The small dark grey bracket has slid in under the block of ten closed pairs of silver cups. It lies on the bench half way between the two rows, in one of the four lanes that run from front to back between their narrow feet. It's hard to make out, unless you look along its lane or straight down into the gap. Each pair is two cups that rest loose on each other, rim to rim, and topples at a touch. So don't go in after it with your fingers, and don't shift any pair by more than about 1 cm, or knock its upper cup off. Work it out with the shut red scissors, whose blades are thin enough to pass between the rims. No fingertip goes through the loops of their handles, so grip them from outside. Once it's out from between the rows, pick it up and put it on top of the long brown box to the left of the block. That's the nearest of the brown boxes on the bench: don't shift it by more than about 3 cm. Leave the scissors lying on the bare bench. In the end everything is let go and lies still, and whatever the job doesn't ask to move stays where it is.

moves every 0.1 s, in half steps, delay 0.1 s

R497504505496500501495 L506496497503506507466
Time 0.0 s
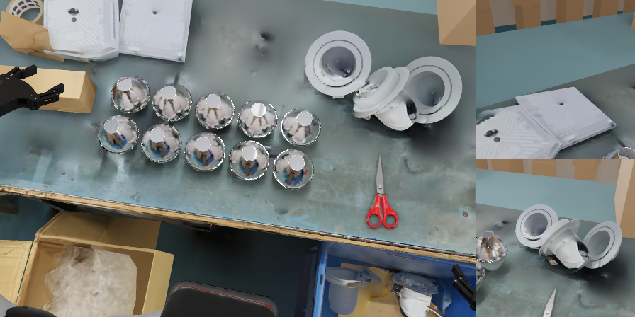C575 R602688253487558580598496519064e585674161 L408687340547557568583499444065e379677249

R496506509492502500495 L511492496505512513467
R491512516486502499500 L525482491509524529478
R488518523480502500500 L537474489516532540495
R482524532471504499500 L546464485519542549500
R479528539465506498500 L549464481521548557500
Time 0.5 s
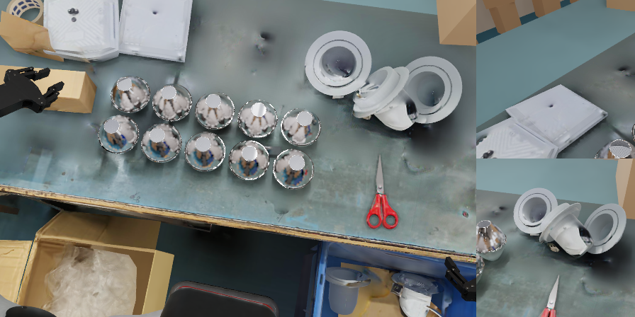C575 R600692256488568572599501515060e589669164 L414683338545562564568523430032e378672252

R475530541462504495500 L554458482524550561500
R476532545460504495500 L554458482524552563500
R476534547460504495500 L554458482524554561500
R481530548462504495500 L554460482521552559500
R479530549462504495500 L553462480521554559500
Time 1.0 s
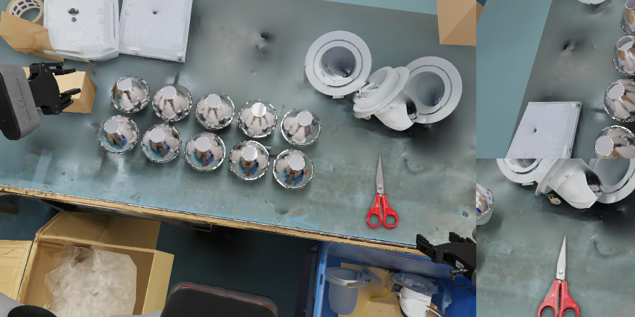C575 R592703266491590543600507506060e603650183 L427674333537573558506560420032e379657261

R477530553462506493500 L553460480519558557500
R476528555464504493500 L554464482517558556500
R470528559467504496500 L556464481516560554500
R465534553467506498500 L556466481512562553500
R464536547467504498500 L556468481510562551500
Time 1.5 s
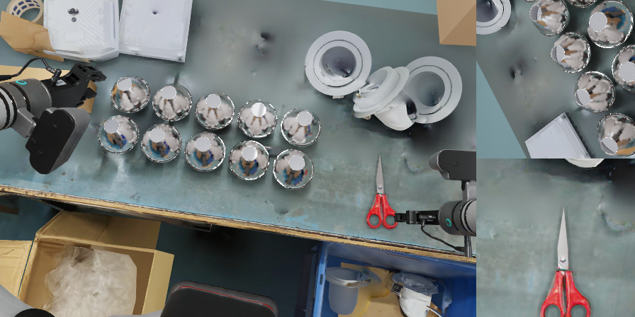C575 R588713277496600509600504496060e603642219 L440667328526581552436555447032e387639270

R469532538471504499500 L557468481509564549500e555428522
R472530534475504499500 L557470479509564549500e560430517
R477526527479502498500 L552468482510556545500
R477522521484502499500 L548474483508552541500
R486514513488502500500 L540480486506542533500
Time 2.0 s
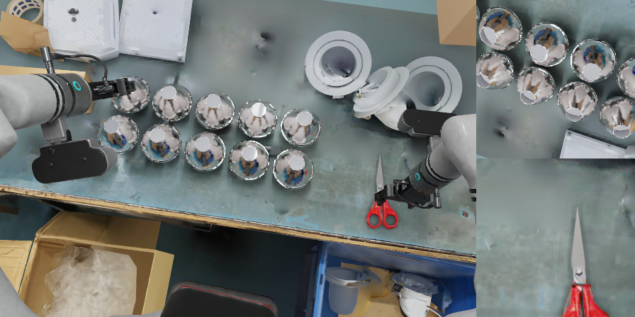C575 R582721285498599486600501491060e590646245 L453661323515587546402518497032e401623276

R491510508492500500500 L533484490505532526500e536460495
R495504505 L521490494503522518500e518464488
R496502501 L515488495502514510500
L507494497501508504500
L506498499
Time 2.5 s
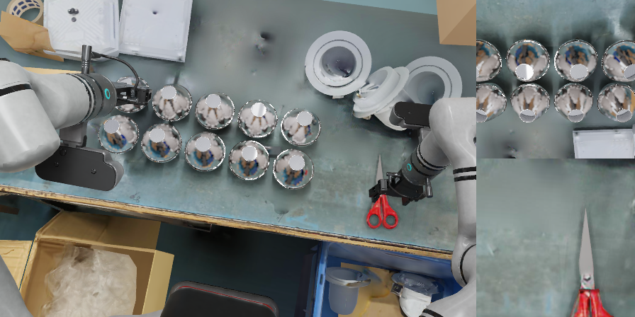C575 R581723287498598481600500490060e585647250 L458658321509588546402500519032e409617276

hold
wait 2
R499518506510500500500
R501536514518500499500
R505548515522500498500
R505552517524498498500
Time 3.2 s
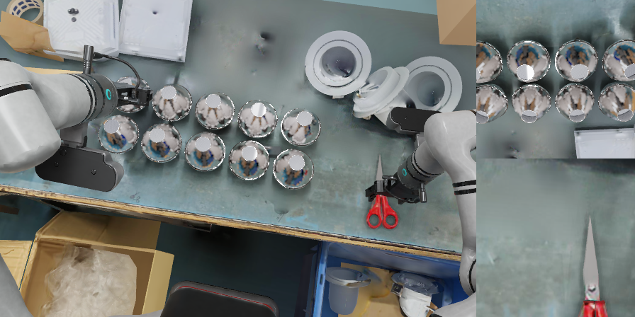C575 R580728289499599490600500490060e588650246 L459658321510588546402500520032e410616276

R506546511516498499500
R507538505508500499500
R501532504
R496528503
R498516502
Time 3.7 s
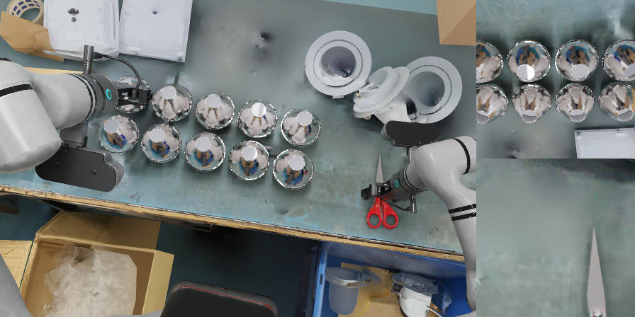C575 R581738291500600500600500491060e593656240 L459658321510588546402500520032e410616276

R500506500
hold
hold
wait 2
R500500502502500502460
R500500500502500502460
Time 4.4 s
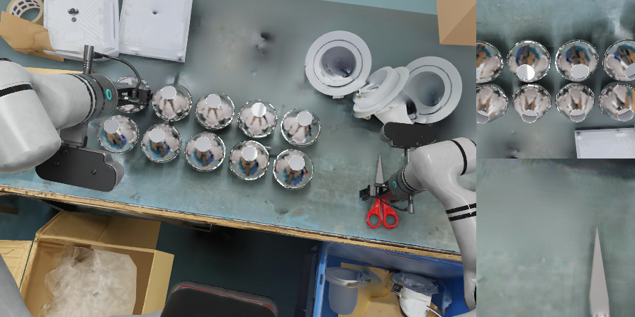C575 R581739291500600500600500491054e593657240 L459658321510588546402500520032e410616276

R502498500500500500460
R500498502500500500463
R500500502500500500463
R500500500500500500463
hold
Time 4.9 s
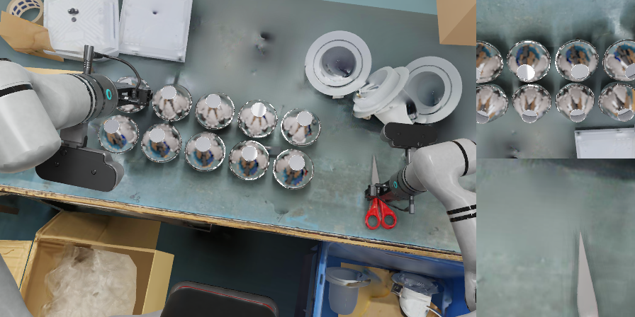C575 R581739291500600500600500491038e593657240 L459658321510588546402500520032e410616276

hold
hold
hold
R500500500500500500522
R500500500500500500522
R500500500500500500519
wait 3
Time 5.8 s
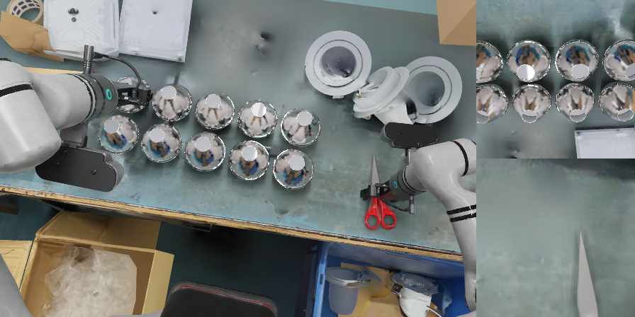C575 R581739291500600500600500491058e593657241 L459658321510588546402500520032e410616276

hold
R500478498
R500456498498500500500
R500432492484500501500
R501418482472500501500
R493436487476500502500
R490460492482500503500
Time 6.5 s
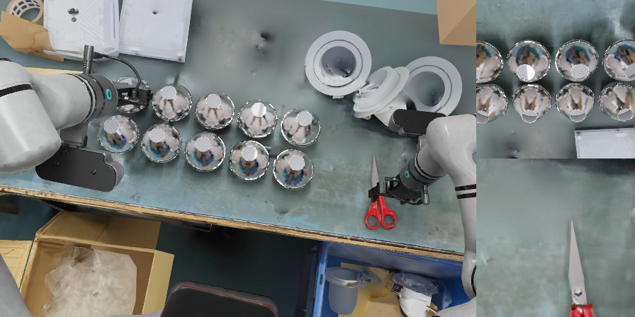C575 R582726288499599487600500491058e588650246 L459658321510588546402500520032e410616276

R495484495490500502500
R496494501
hold
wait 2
R497518507510498498500
R492536514518494499500
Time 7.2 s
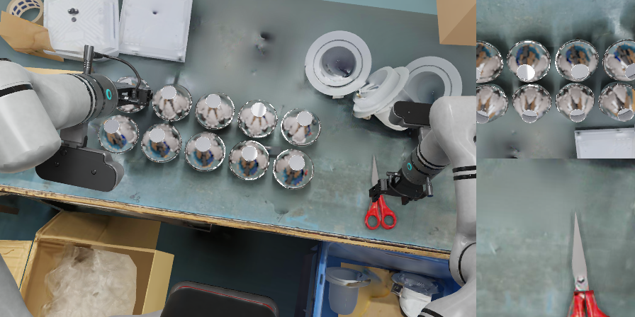C575 R580723288498598483600500492058e585648250 L459658321510588546402500520032e410616276

R494550513522492500500
R494556513524494498500
R497550507516496499500
R501540504508498500500
R500532502
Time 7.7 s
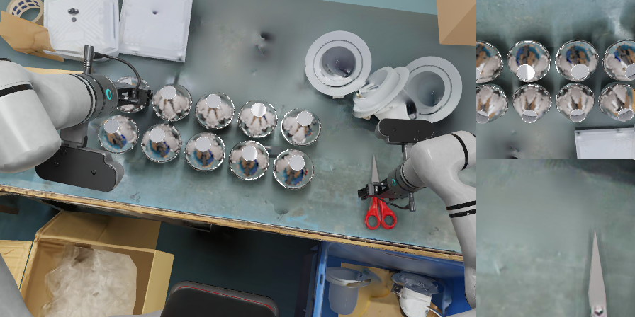C575 R578735291500600499600500497058e592655242 L459658321510588546402500520032e410616276

R496530501
R498518500
R500508500
hold
hold
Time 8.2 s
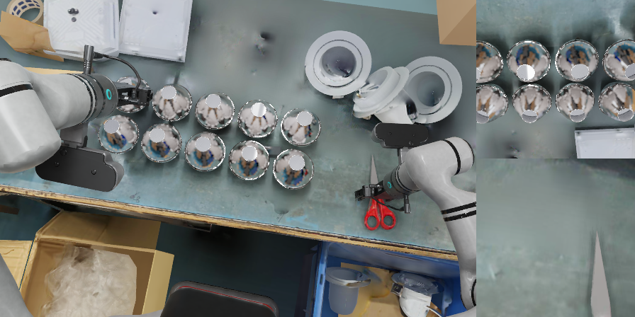C575 R578739291500600500600500497058e592658241 L459658321510588546402500520032e410616276

hold
R500502498500500500460
R500500500500500500460
R500500500500500500460
R500500500500500500466
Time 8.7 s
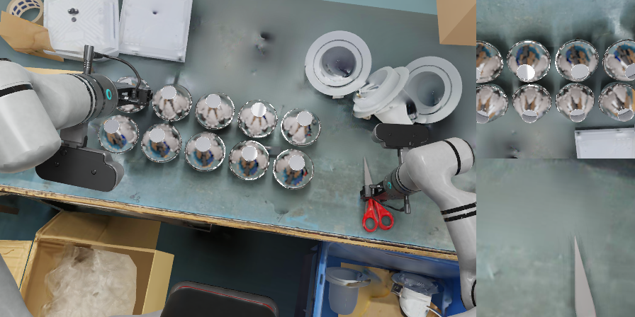C575 R578739291500600500600500497035e592658241 L459658321510588546402500520032e410616276

R500500500500500500466
R498500500500500500466
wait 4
R500500500500500500525
R500500500500500500525
R500500500500500500522
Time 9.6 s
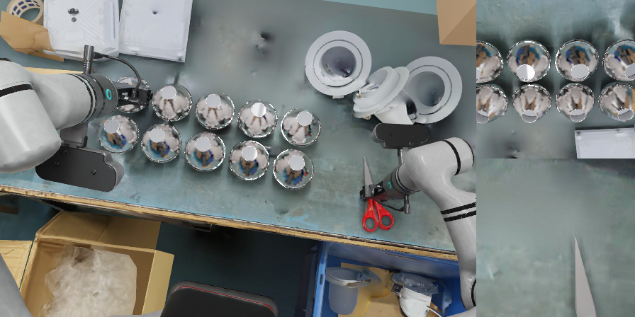C575 R578739291500600500600500497045e592658241 L459658321510588546402500520032e410616276

R500498500500500500505
hold
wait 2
R502478500
R502456498498500500500
R502432491486500501500
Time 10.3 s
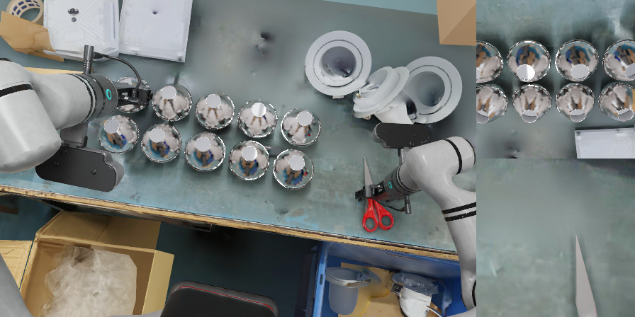C575 R578735291500600499600500497059e591656243 L459658321510588546402500520032e410616276

R503418481471500499500
R497434486476500501500
R492460491482500501500
R497486494490500500500
R496496501
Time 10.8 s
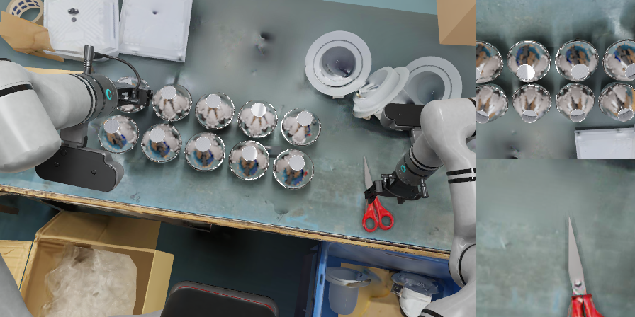C575 R578722287499598481600500497059e585649250 L459658321510588546402500520032e410616276

hold
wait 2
R496518503508496500500
R491534508518492501500
R492550510523488502500
R494556509525486501500
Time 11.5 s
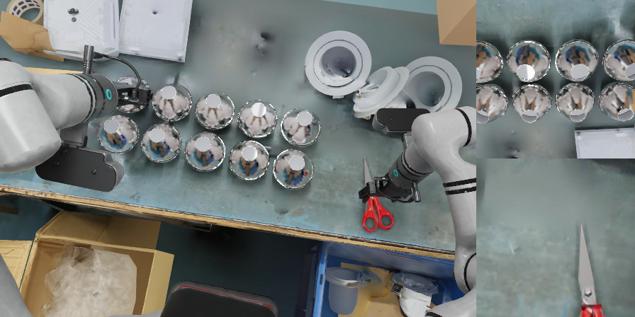C575 R576727289500599490600500502059e587651247 L459658321510588546402500520032e410616276

R497550505516492501500
R502540502508498500500
R500534502
R498532498
R500520498
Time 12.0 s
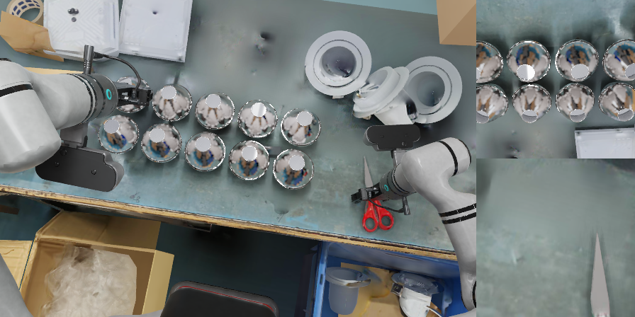C575 R575737290500600500600500507059e593658241 L459658321510588546402500520032e410616276

R500508500
hold
hold
hold
R500500500500500500460
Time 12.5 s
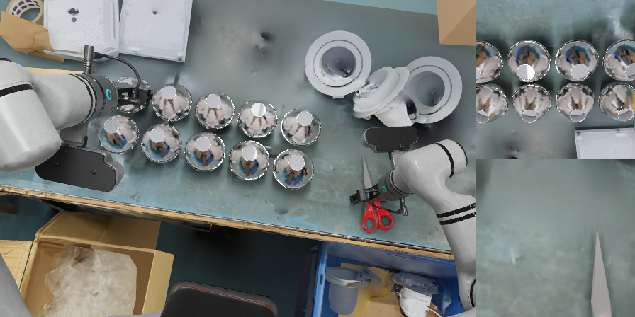C575 R575739290500600500600500507059e592659241 L459658321510588546402500520032e410616276

R500500500500500500460
R500500500500500500460
R500500500500500500467
R500500500500500500467
R500500500500500500467
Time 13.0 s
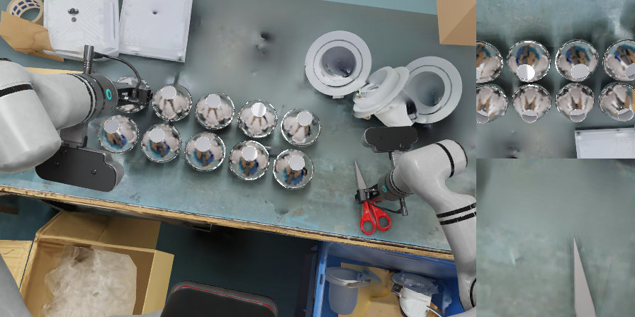C575 R575739290500600500600500507034e592659241 L459658321510588546402500520032e410616276

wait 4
R500480500
R500460500
R493422503499508506490
R483394505499518514490 Le492486487
R466390513497538529490 L517498493e506480489
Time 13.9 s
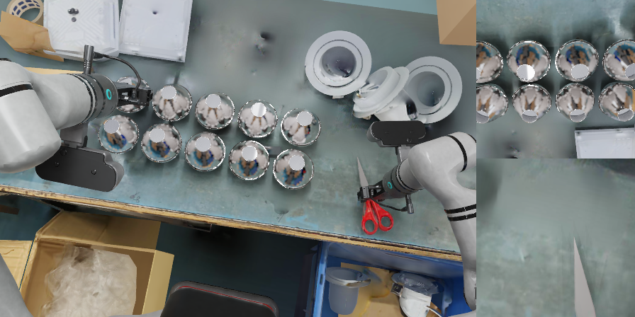C575 R574729290496600499600504503034e592655241 L459658321509588546402500520032e410616276

R452402513493552540490 L535492483500502500500
R445406512490556547490 L553498478496506501500
R442404515491558549490 L558500475494506503500
R440406515491560549490 L560500472496506503500
R439410513491558551490 L562498474496506501500e546478493
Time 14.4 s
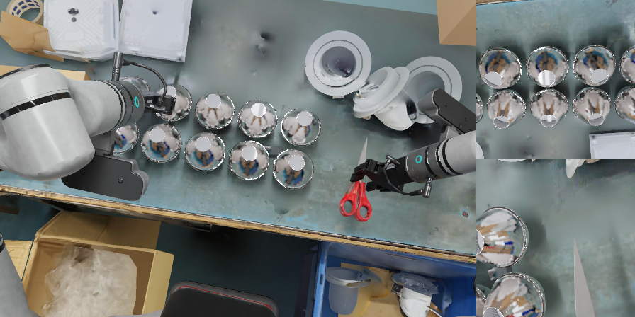C575 R560703294458591503580539455034e592648242 L470657317510589544403500523032e418613276

R443422513483554552490 L560498474496506501500e545476490
R441432513479552553490 L562494474498506500500
R436444516474548556490 L562498474496506501500
R433458513472542556490 L560498474496506503500
R432472515466538559490 L560498474496506503500
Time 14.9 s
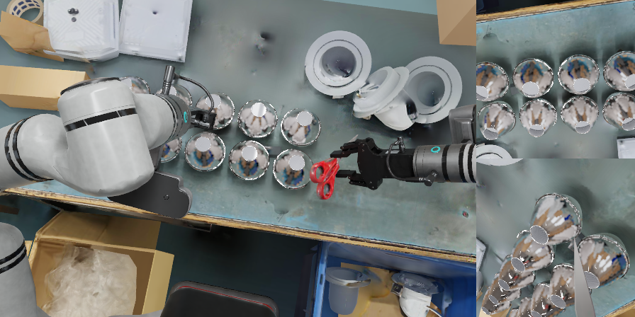C575 R543685298425564518524551418034e596654236 L485656310512591540404500527032e431609275

R431480513465532562490 L560498474496506503500
R431490513461530562490e492578471 L558498475496506503500
R431492513461528562490e487584464 L558498475498506500500e550486476
R430494517464524558490 L557508481498506500500e545490477
R426494518467520553490 L558516485498506500500
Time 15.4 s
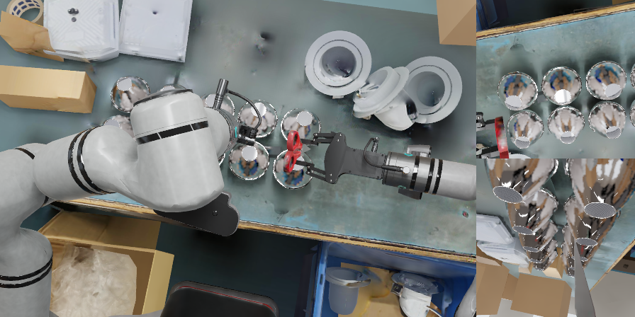C575 R526681302407525528476519405034e594673229 L500656304512592537405500532032e444608272

R424496520474512544490 L539538501
R423496523478506537490 L521552514
R440494517486502525490 L504550522
R459490508493500516490 L503542518
R481492506497500507490 L500522512
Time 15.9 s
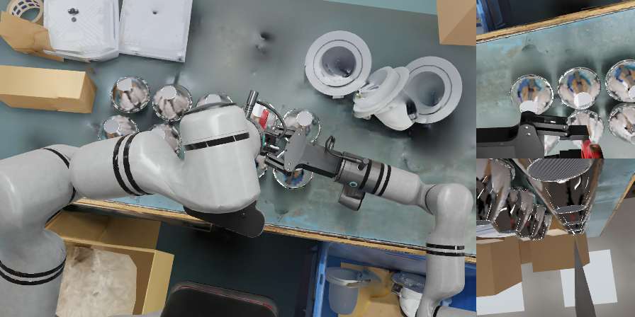C575 R509680307406502534466490406034e586687228 L507665305513593536406500534032e449611273

R492496500 L499508506
R498496500 L499502504
L499502504
L499502504
hold
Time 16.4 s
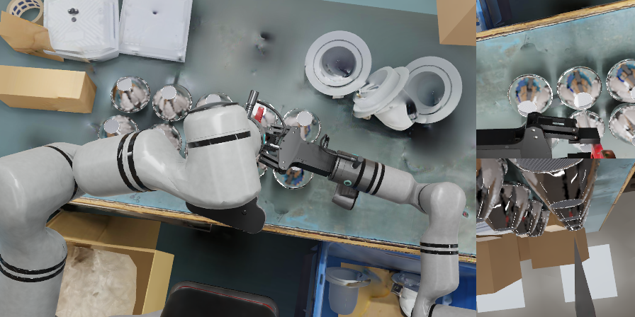C575 R507680308406501533467488406034e585688228 L507667306513593536406500534032e449612274

hold
hold
L500500500500500500469
L500500500500500500469
L500500500500500500481
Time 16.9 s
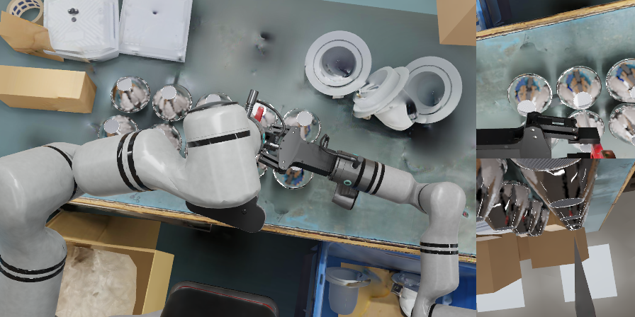C575 R507680308406500533467489406034e585688228 L507667306513593536406500534014e448612274

L504500497498500500492
L502500498498500500492
L502500498500500500492
hold
hold
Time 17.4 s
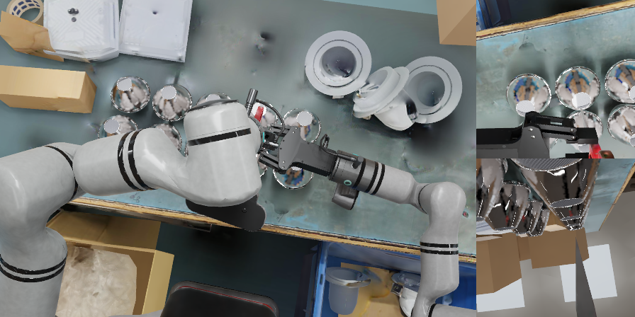C575 R507680308406500533467489406033e585688228 L507668307512593536406500533009e449612274

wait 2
R500500500500500500527
R502500500500500500527
R521500492500500500523
R538504485500500500506
R576506473 L517506513504494499492
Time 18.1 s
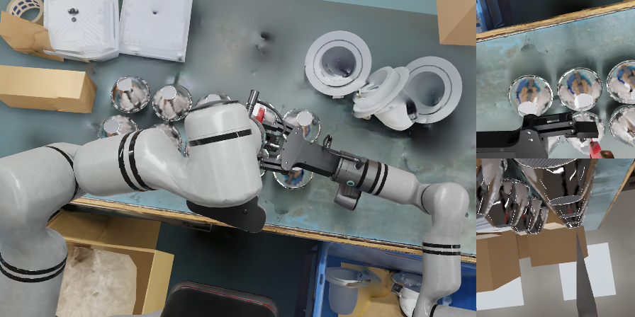C575 R510679307406500533467489406058e586688227 L507668306513593535406500534009e450612274

R603506462 L537512524506488499492
R620506459 L557532534506484499492
R622506455 L565544543506480499492
R606504460 L545562542504488501492
R591502465 L521570537500496502492
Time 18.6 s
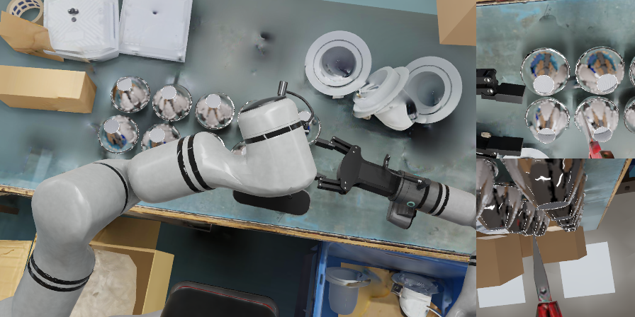C575 R536680298406499534467489406059e593682222 L519674314510591540402501521009e461616271

R563500476 L502558532
R540500484 L497542525
R517500491 L498522513
R505500495 L497510507
L496502503
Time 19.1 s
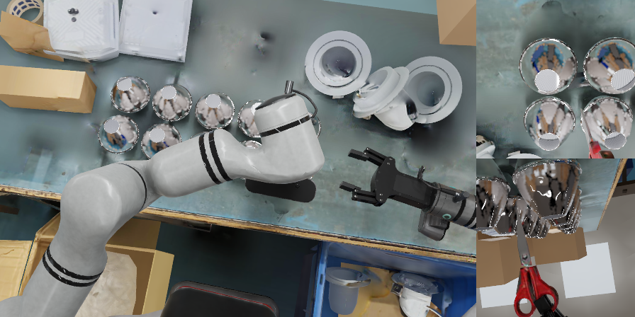C575 R548680293406500534466488407059e596677223 L521684319509591540402501520009e465622272

L496502503
L497502505
L495500505
L496500503
hold
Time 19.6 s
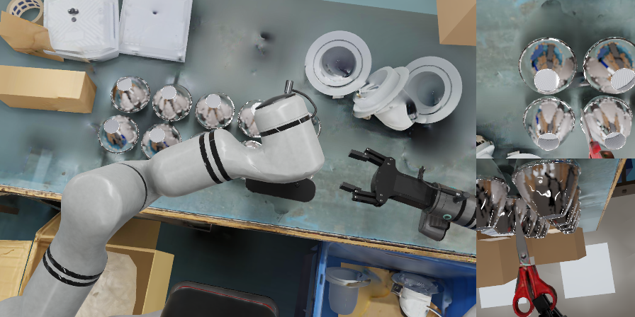C575 R548680293406500534467488406059e596677223 L520685320508591540402500520009e465623273

hold
L500520502
L502540502
L504558501
L504564499
L502556498
L500546498
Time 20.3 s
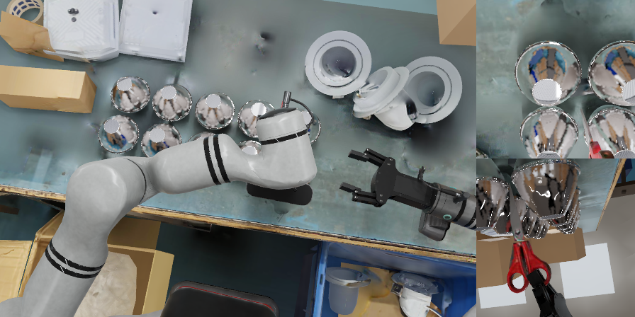C575 R548680293406500534467488406059e596677223 L521696320508591540402500520009e463628276

L499534494
L498526488
L496512476
L494504469
L493500465
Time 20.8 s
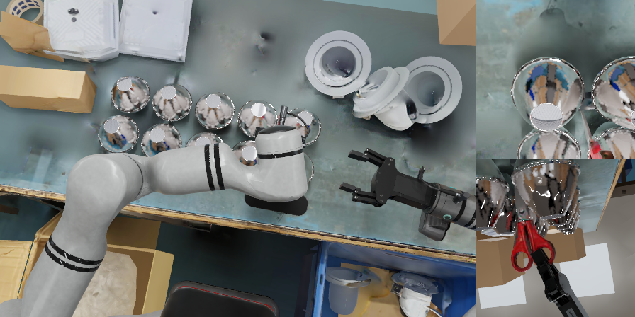C575 R548680293406500534467488406059e596677223 L520702317508591540402500520009e461630278

L493500463
L495498462499500504492
L497498464
L503498463499500504492
L503500463499502506492
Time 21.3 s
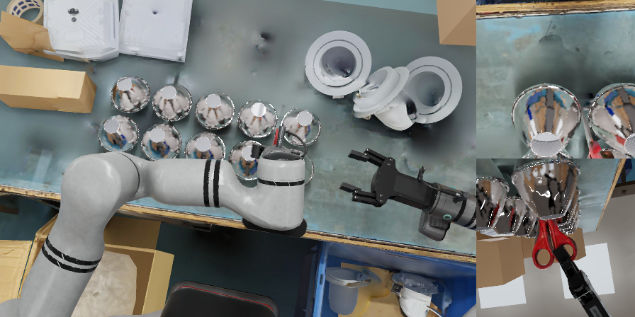C575 R548680293406500534467488406059e596677223 L518702308506591540402498519009e461629277

L504500477
L504500489
L501498496
L501498496
L503498495e502508502
L503498495e502508502
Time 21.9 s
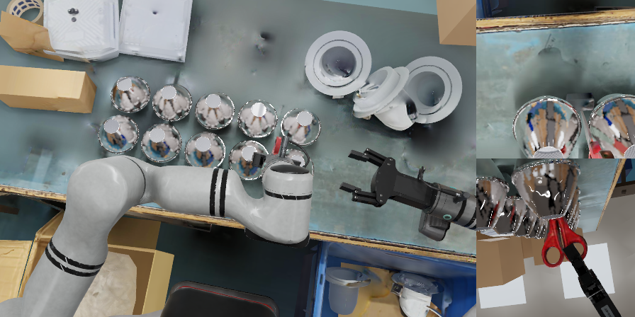C575 R548680293406500534467488406059e596677223 L519702305504591540402496520009e463628276

hold
hold
hold
hold
L496500491496500499492
L492500479494500499492
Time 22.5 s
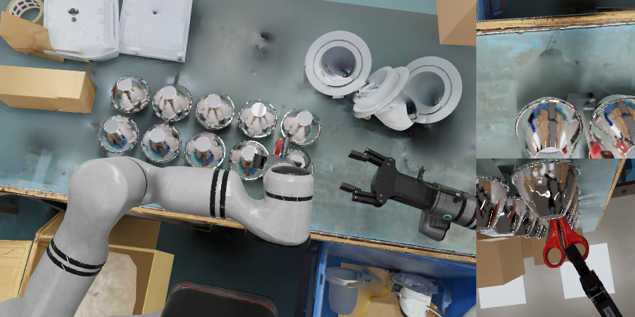C575 R548680293406500534467488406059e596677223 L519702304504592540402496520009e463629277

L486500470491500498492
L485498466491500494492
L485498466491498496492
L489498465490498500492
L494494467492500501492
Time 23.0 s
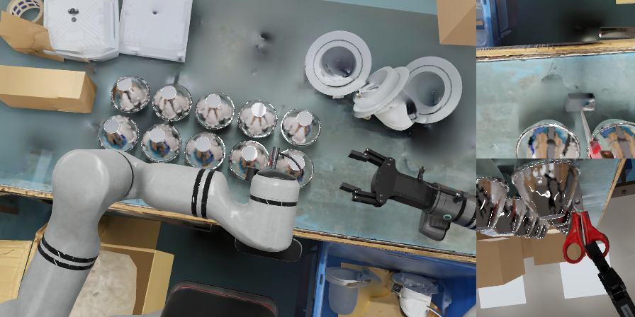C575 R548680293406500534467488406059e596677223 L516702296506594532402500520009e459628278

L496488470494500501492
L501462486
L504442501
R479500508 L503408504506500499492
R456500516 L502386498508500499492
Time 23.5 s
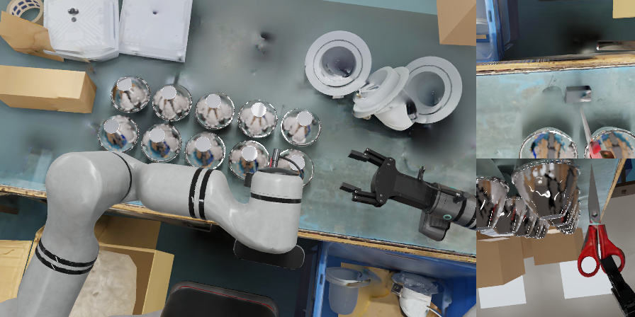C575 R547680293406500534467489406059e596678222 L515694292505595529402499519009e459624277

R426502526 L493380516507506497492
R407504534 L480386534509512496492
R397502536 L468422555507514497492
R397500536 L465454564506516497492
R408500532 L470480555504510497492
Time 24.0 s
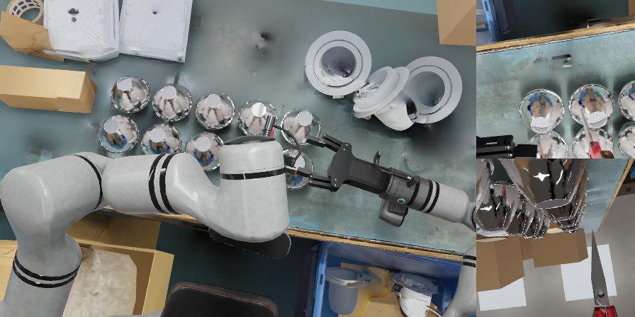C575 R527680301406501534466488407059e591684222 L510670300510593534405499530009e455613272

R420498527 L482488536504506497492
R437498522 L493494516
R450498518 L497496507
R460498514
R463498511
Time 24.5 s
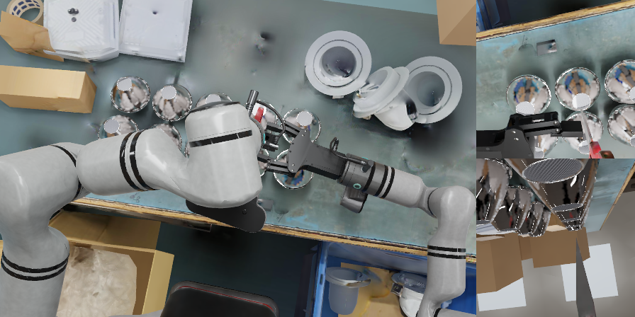C575 R511680307406500534466489407059e586688227 L507668306512593536406499534009e449613275

R477498506
R490498502
hold
hold
hold
R498500500500500500460
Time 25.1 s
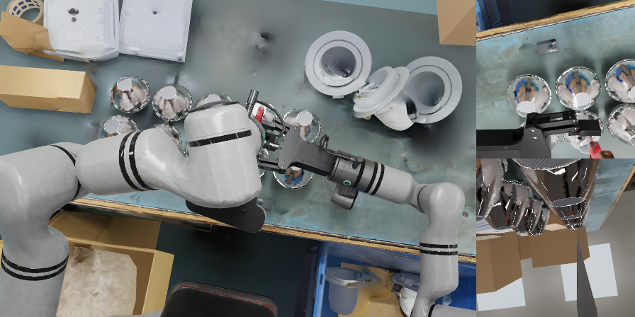C575 R507680308406500534466489406059e585689228 L507668306512593536406499534009e449613275

R498500500500500500460
R498500500500500500460
R500500500500500500466
R500500500500500500467
R500500500500500500467
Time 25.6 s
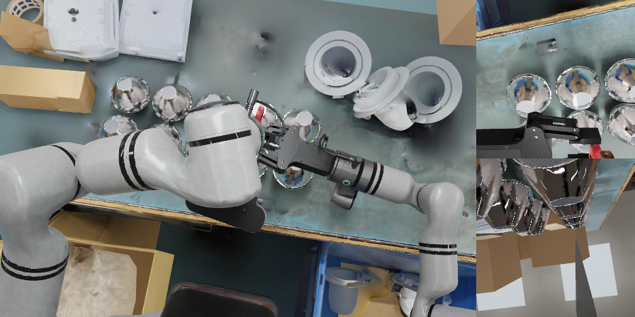C575 R507680308406500534467489406034e585689228 L507668306512593536406499534009e449613275

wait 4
L502500500500500500528
L502498500500500500528
L498476490500500500522
L494456481500500500505
L494450481
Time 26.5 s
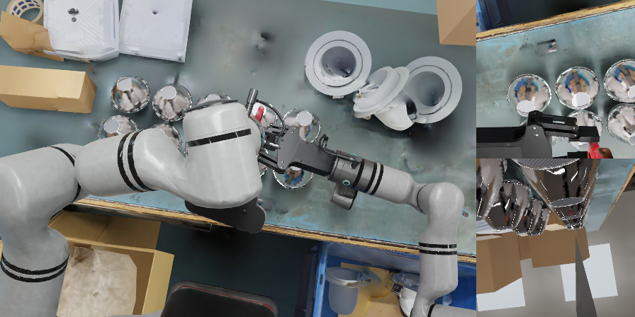C575 R507680308406500534466489406034e585688228 L506665305512593536406500534035e450612274

L495456483
R519500492503500493490 L498474490
R540500486508500486490 L499490496
R579504477518494468490
R604506468526490454490
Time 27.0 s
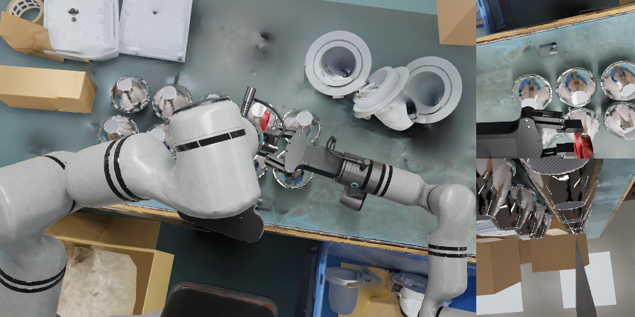C575 R512680305406506532467496406034e588685228 L506658303513593536406500533035e450608270

R607504474532484441490
R598506478534476434490 Le495490493
R592504483538472432490 Le493488493
R592508483536472432490
R592522483532466433490
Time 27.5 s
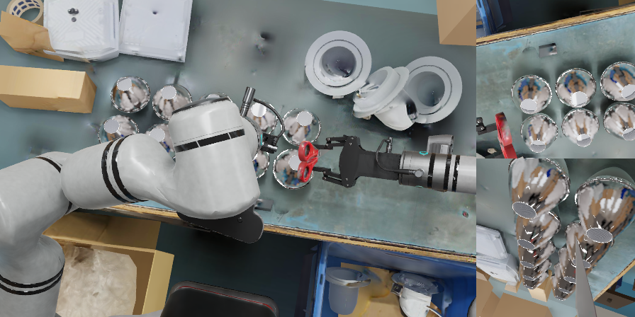C575 R537683299415547522496537407034e597662232 L506658302512593536406500533035e450607270

R593534485530462433490
R591548487525456436490 L505524493498498500500
R589560487519452439490 L510546486498494500500
R583576488514448442490 L512582477494490501500
R582586491510446443490 L517604470492488501500
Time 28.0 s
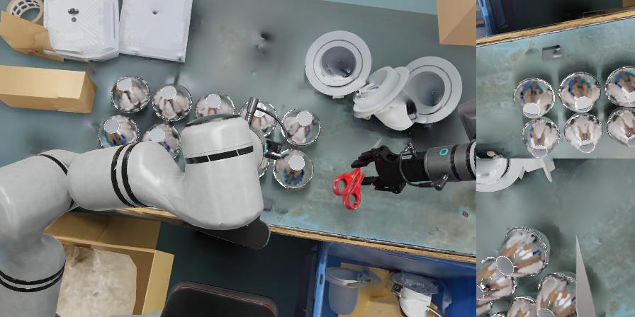C575 R560696295447584510557544430034e595647239 L507664300512593536405500530035e450609271

R580594491506446444490 L518616468493488503500
R578596493506444446490 L520618468493488503500
R570592495505448450490 L518618468493488503500
R564590494504454457490 L518618466494488503500
R540588495501472473490 L513618471494490503500
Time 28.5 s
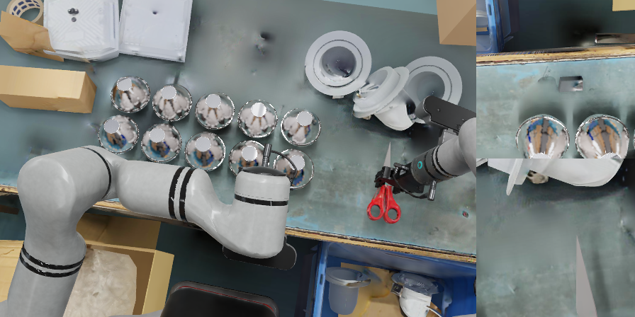C575 R580720293491600500596508472034e592649242 L513692292507595532402501518035e456620276

R517586495500490490490 L510614476494494503500
R505566495 L505606485496494503500
R501546496 L502600489e516566511
R502532498 L497576494e508554511
R502528498 L495554495
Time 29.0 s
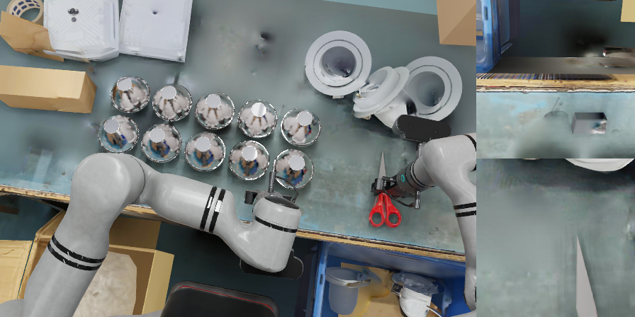C575 R583737293500600501598501481034e593657241 L515719288504595530401500513035e462634279

R504518497 L498526498
R504508497 L496512499
R504502497 L496504501
R504502497 L496504501
R504502497 L496504501
R504502497 L496504501
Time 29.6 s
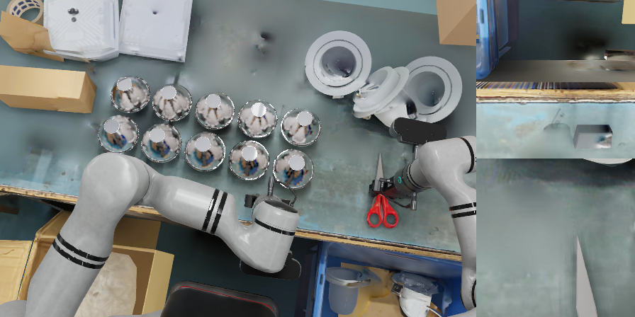C575 R583739293500600501598501481034e592658241 L515722288504595530401500513035e462637279

L496502501
hold
hold
hold
hold
R500500500500500500526 L499518496496500501529
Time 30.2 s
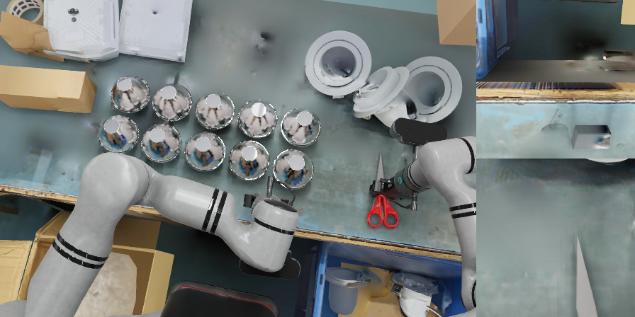C575 R583739293500600500598500481034e593658241 L515723288504596529401500513035e462638279

R500500500500500500526 L499536494494500501529
R500478500500500500522 L499548494494502501519
R500456500500500500505 L501550496494502501500
R499414492 L500546500
R494386481 L500540502
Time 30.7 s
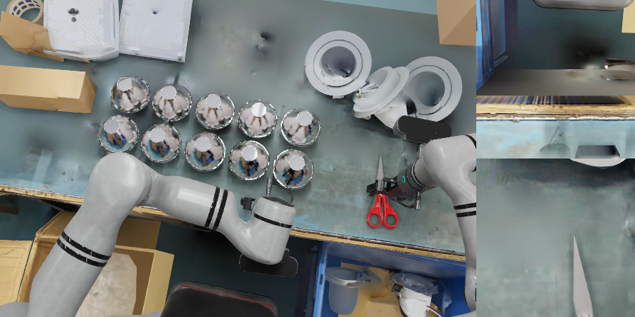C575 R583733291499600500598500481058e593655240 L515732287503597525401500513064e462643280

R497388472 L501532504
R496402466 L501528506
R497432472 L503516504
R497454484 L502506502
R499478492
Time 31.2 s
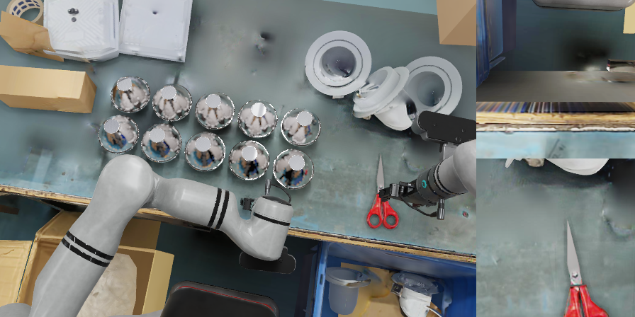C575 R582711284500600500598500481058e596644237 L515738288503597525401500513064e462647280

R500492500
hold
hold
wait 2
L500500500498500500460
L500500500498500500460
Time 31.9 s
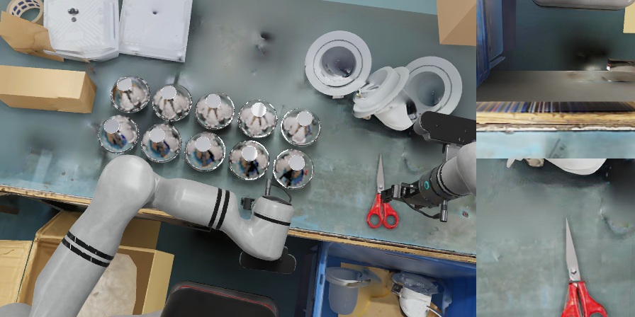C575 R582709284500600500598500481058e596643236 L515739288503597525401500513058e463647280

L500500498500500500460
L500500498500500500460
L500500498500500500460
L498500500500500500460
L498500500
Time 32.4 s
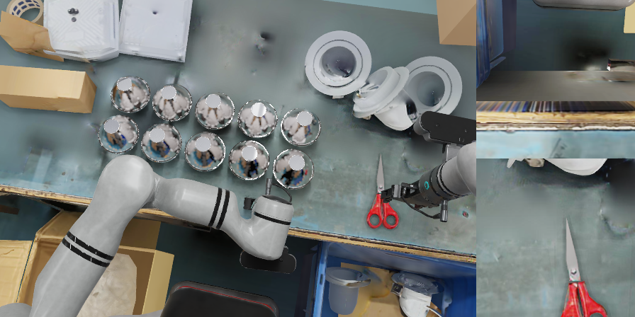C575 R582709284500600500598500481058e596643236 L515738288503597525401500513043e462647280

L500502500
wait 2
L496480501
L494460501
L483420507
L472394511
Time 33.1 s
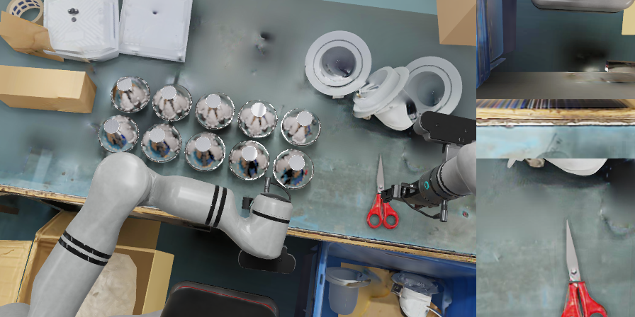C575 R582709284500600500598500481058e596643236 L514733288503597524401500513043e460644281

L441394523502498500490
L416406530502496500490
L391438537502494500490
L381462541504492499490e382492522
L372482543502492500490e374506514
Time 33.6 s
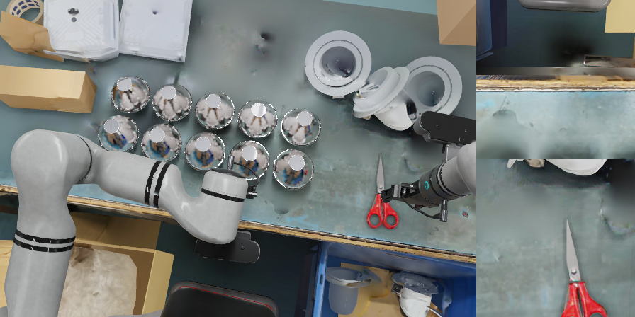C575 R582709284500600500598500481058e596643236 L495712293503597524401500513043e441631285

L372490543502492500490
L369490541502492502490
L373490538502492500490
L371490541504492499490
L369492539504490499490
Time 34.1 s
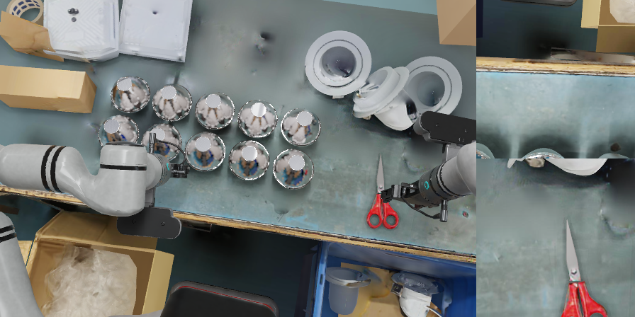C575 R582709284500600500598500481058e596643236 L463710302502597526400499509043e409631282

L369492539502490500490e387502432
L367492537502490500490e400502425
L370494545502488500490
L374494552502488502490
L387492572502488502490
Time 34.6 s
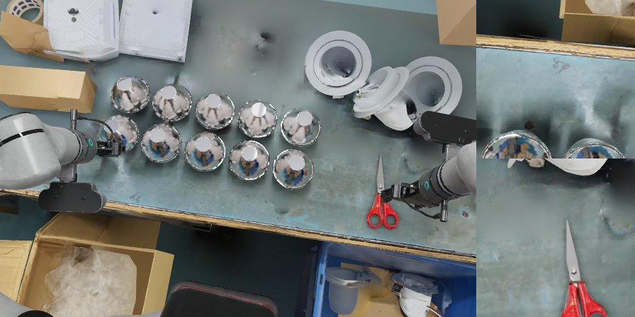C575 R582709284500600500598500481058e596643236 L428708315500596528400499504043e385631266

L400492584502490500490
L419492599504490497490
L432496604502490500490
L445500608502492500490e539540558
L451504609504494497490
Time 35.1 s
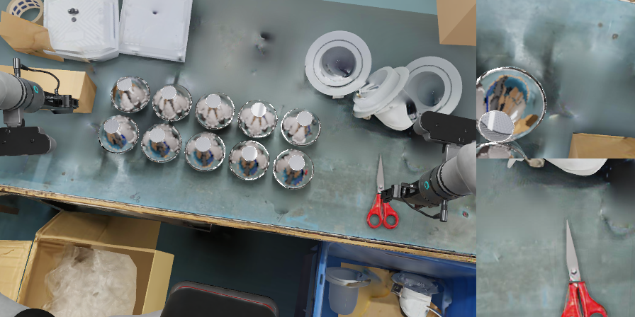C575 R582709284500600500598500481058e596643236 L407706338498595530400499496043e384634266

L464530580
L476548555
L488546531
L495536517
L501528508
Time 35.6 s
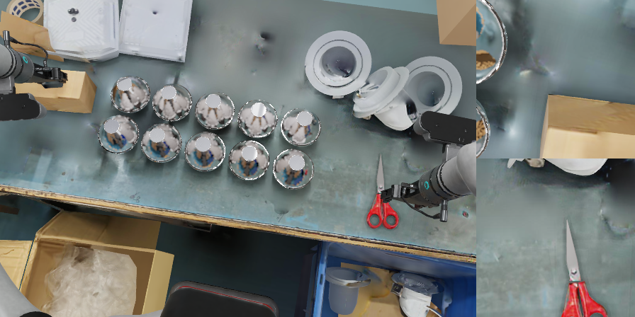C575 R582709284500600500598500481058e596643236 L398715353498595531400500494043e393643276

L498526502
L498516500
L500506500
hold
hold
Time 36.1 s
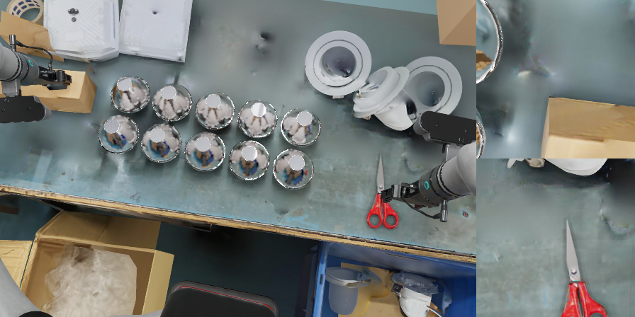C575 R582709284500600500598500481058e596643236 L398719354499595531400501494043e393645276

L500498500500498502516
L500498500500498502516
L499478496500500500514
L497458493
L496426480
L496410466
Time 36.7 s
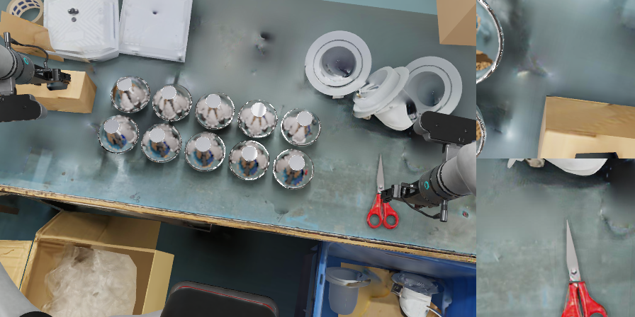C575 R582709284500600500598500481058e596643236 L397713352498595531400500493057e392642275

L490410457
L487420452
L487444462
L489462476
L495484487
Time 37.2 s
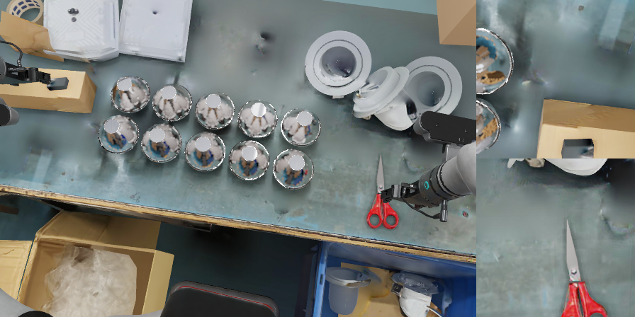C575 R582709284500600500598500481058e596643236 L396695343498595531400500494057e387632269

L497494494
hold
hold
hold
hold
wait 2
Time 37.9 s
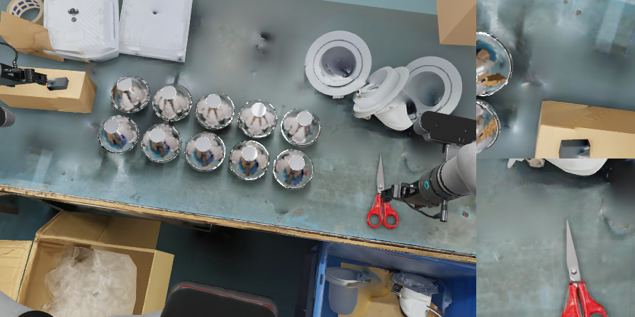C575 R582709284500600500598500481058e596643236 L395694342498595531400500493057e386631267

hold
hold
hold
hold
hold
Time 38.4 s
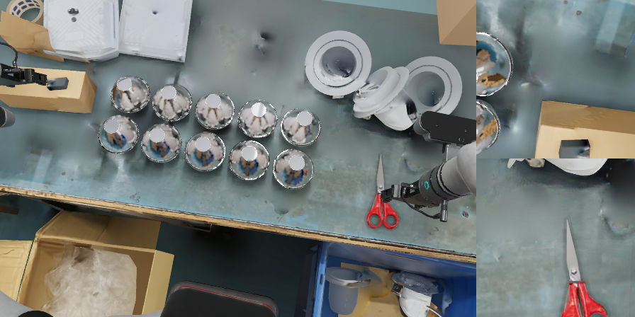C575 R582709284500600500598500481058e596643236 L395694342498595531400500493057e386631267

hold
hold
hold
hold
hold
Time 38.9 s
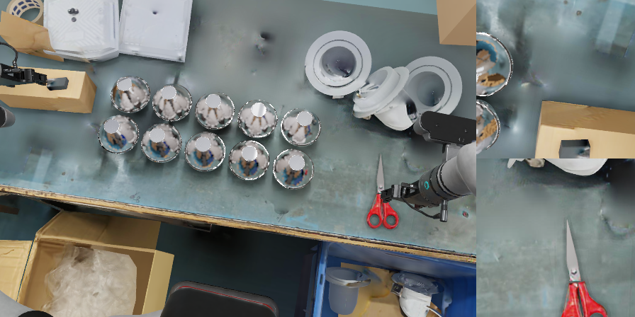C575 R582709284500600500598500481058e596643236 L395694342498595531400500493057e386631267

done
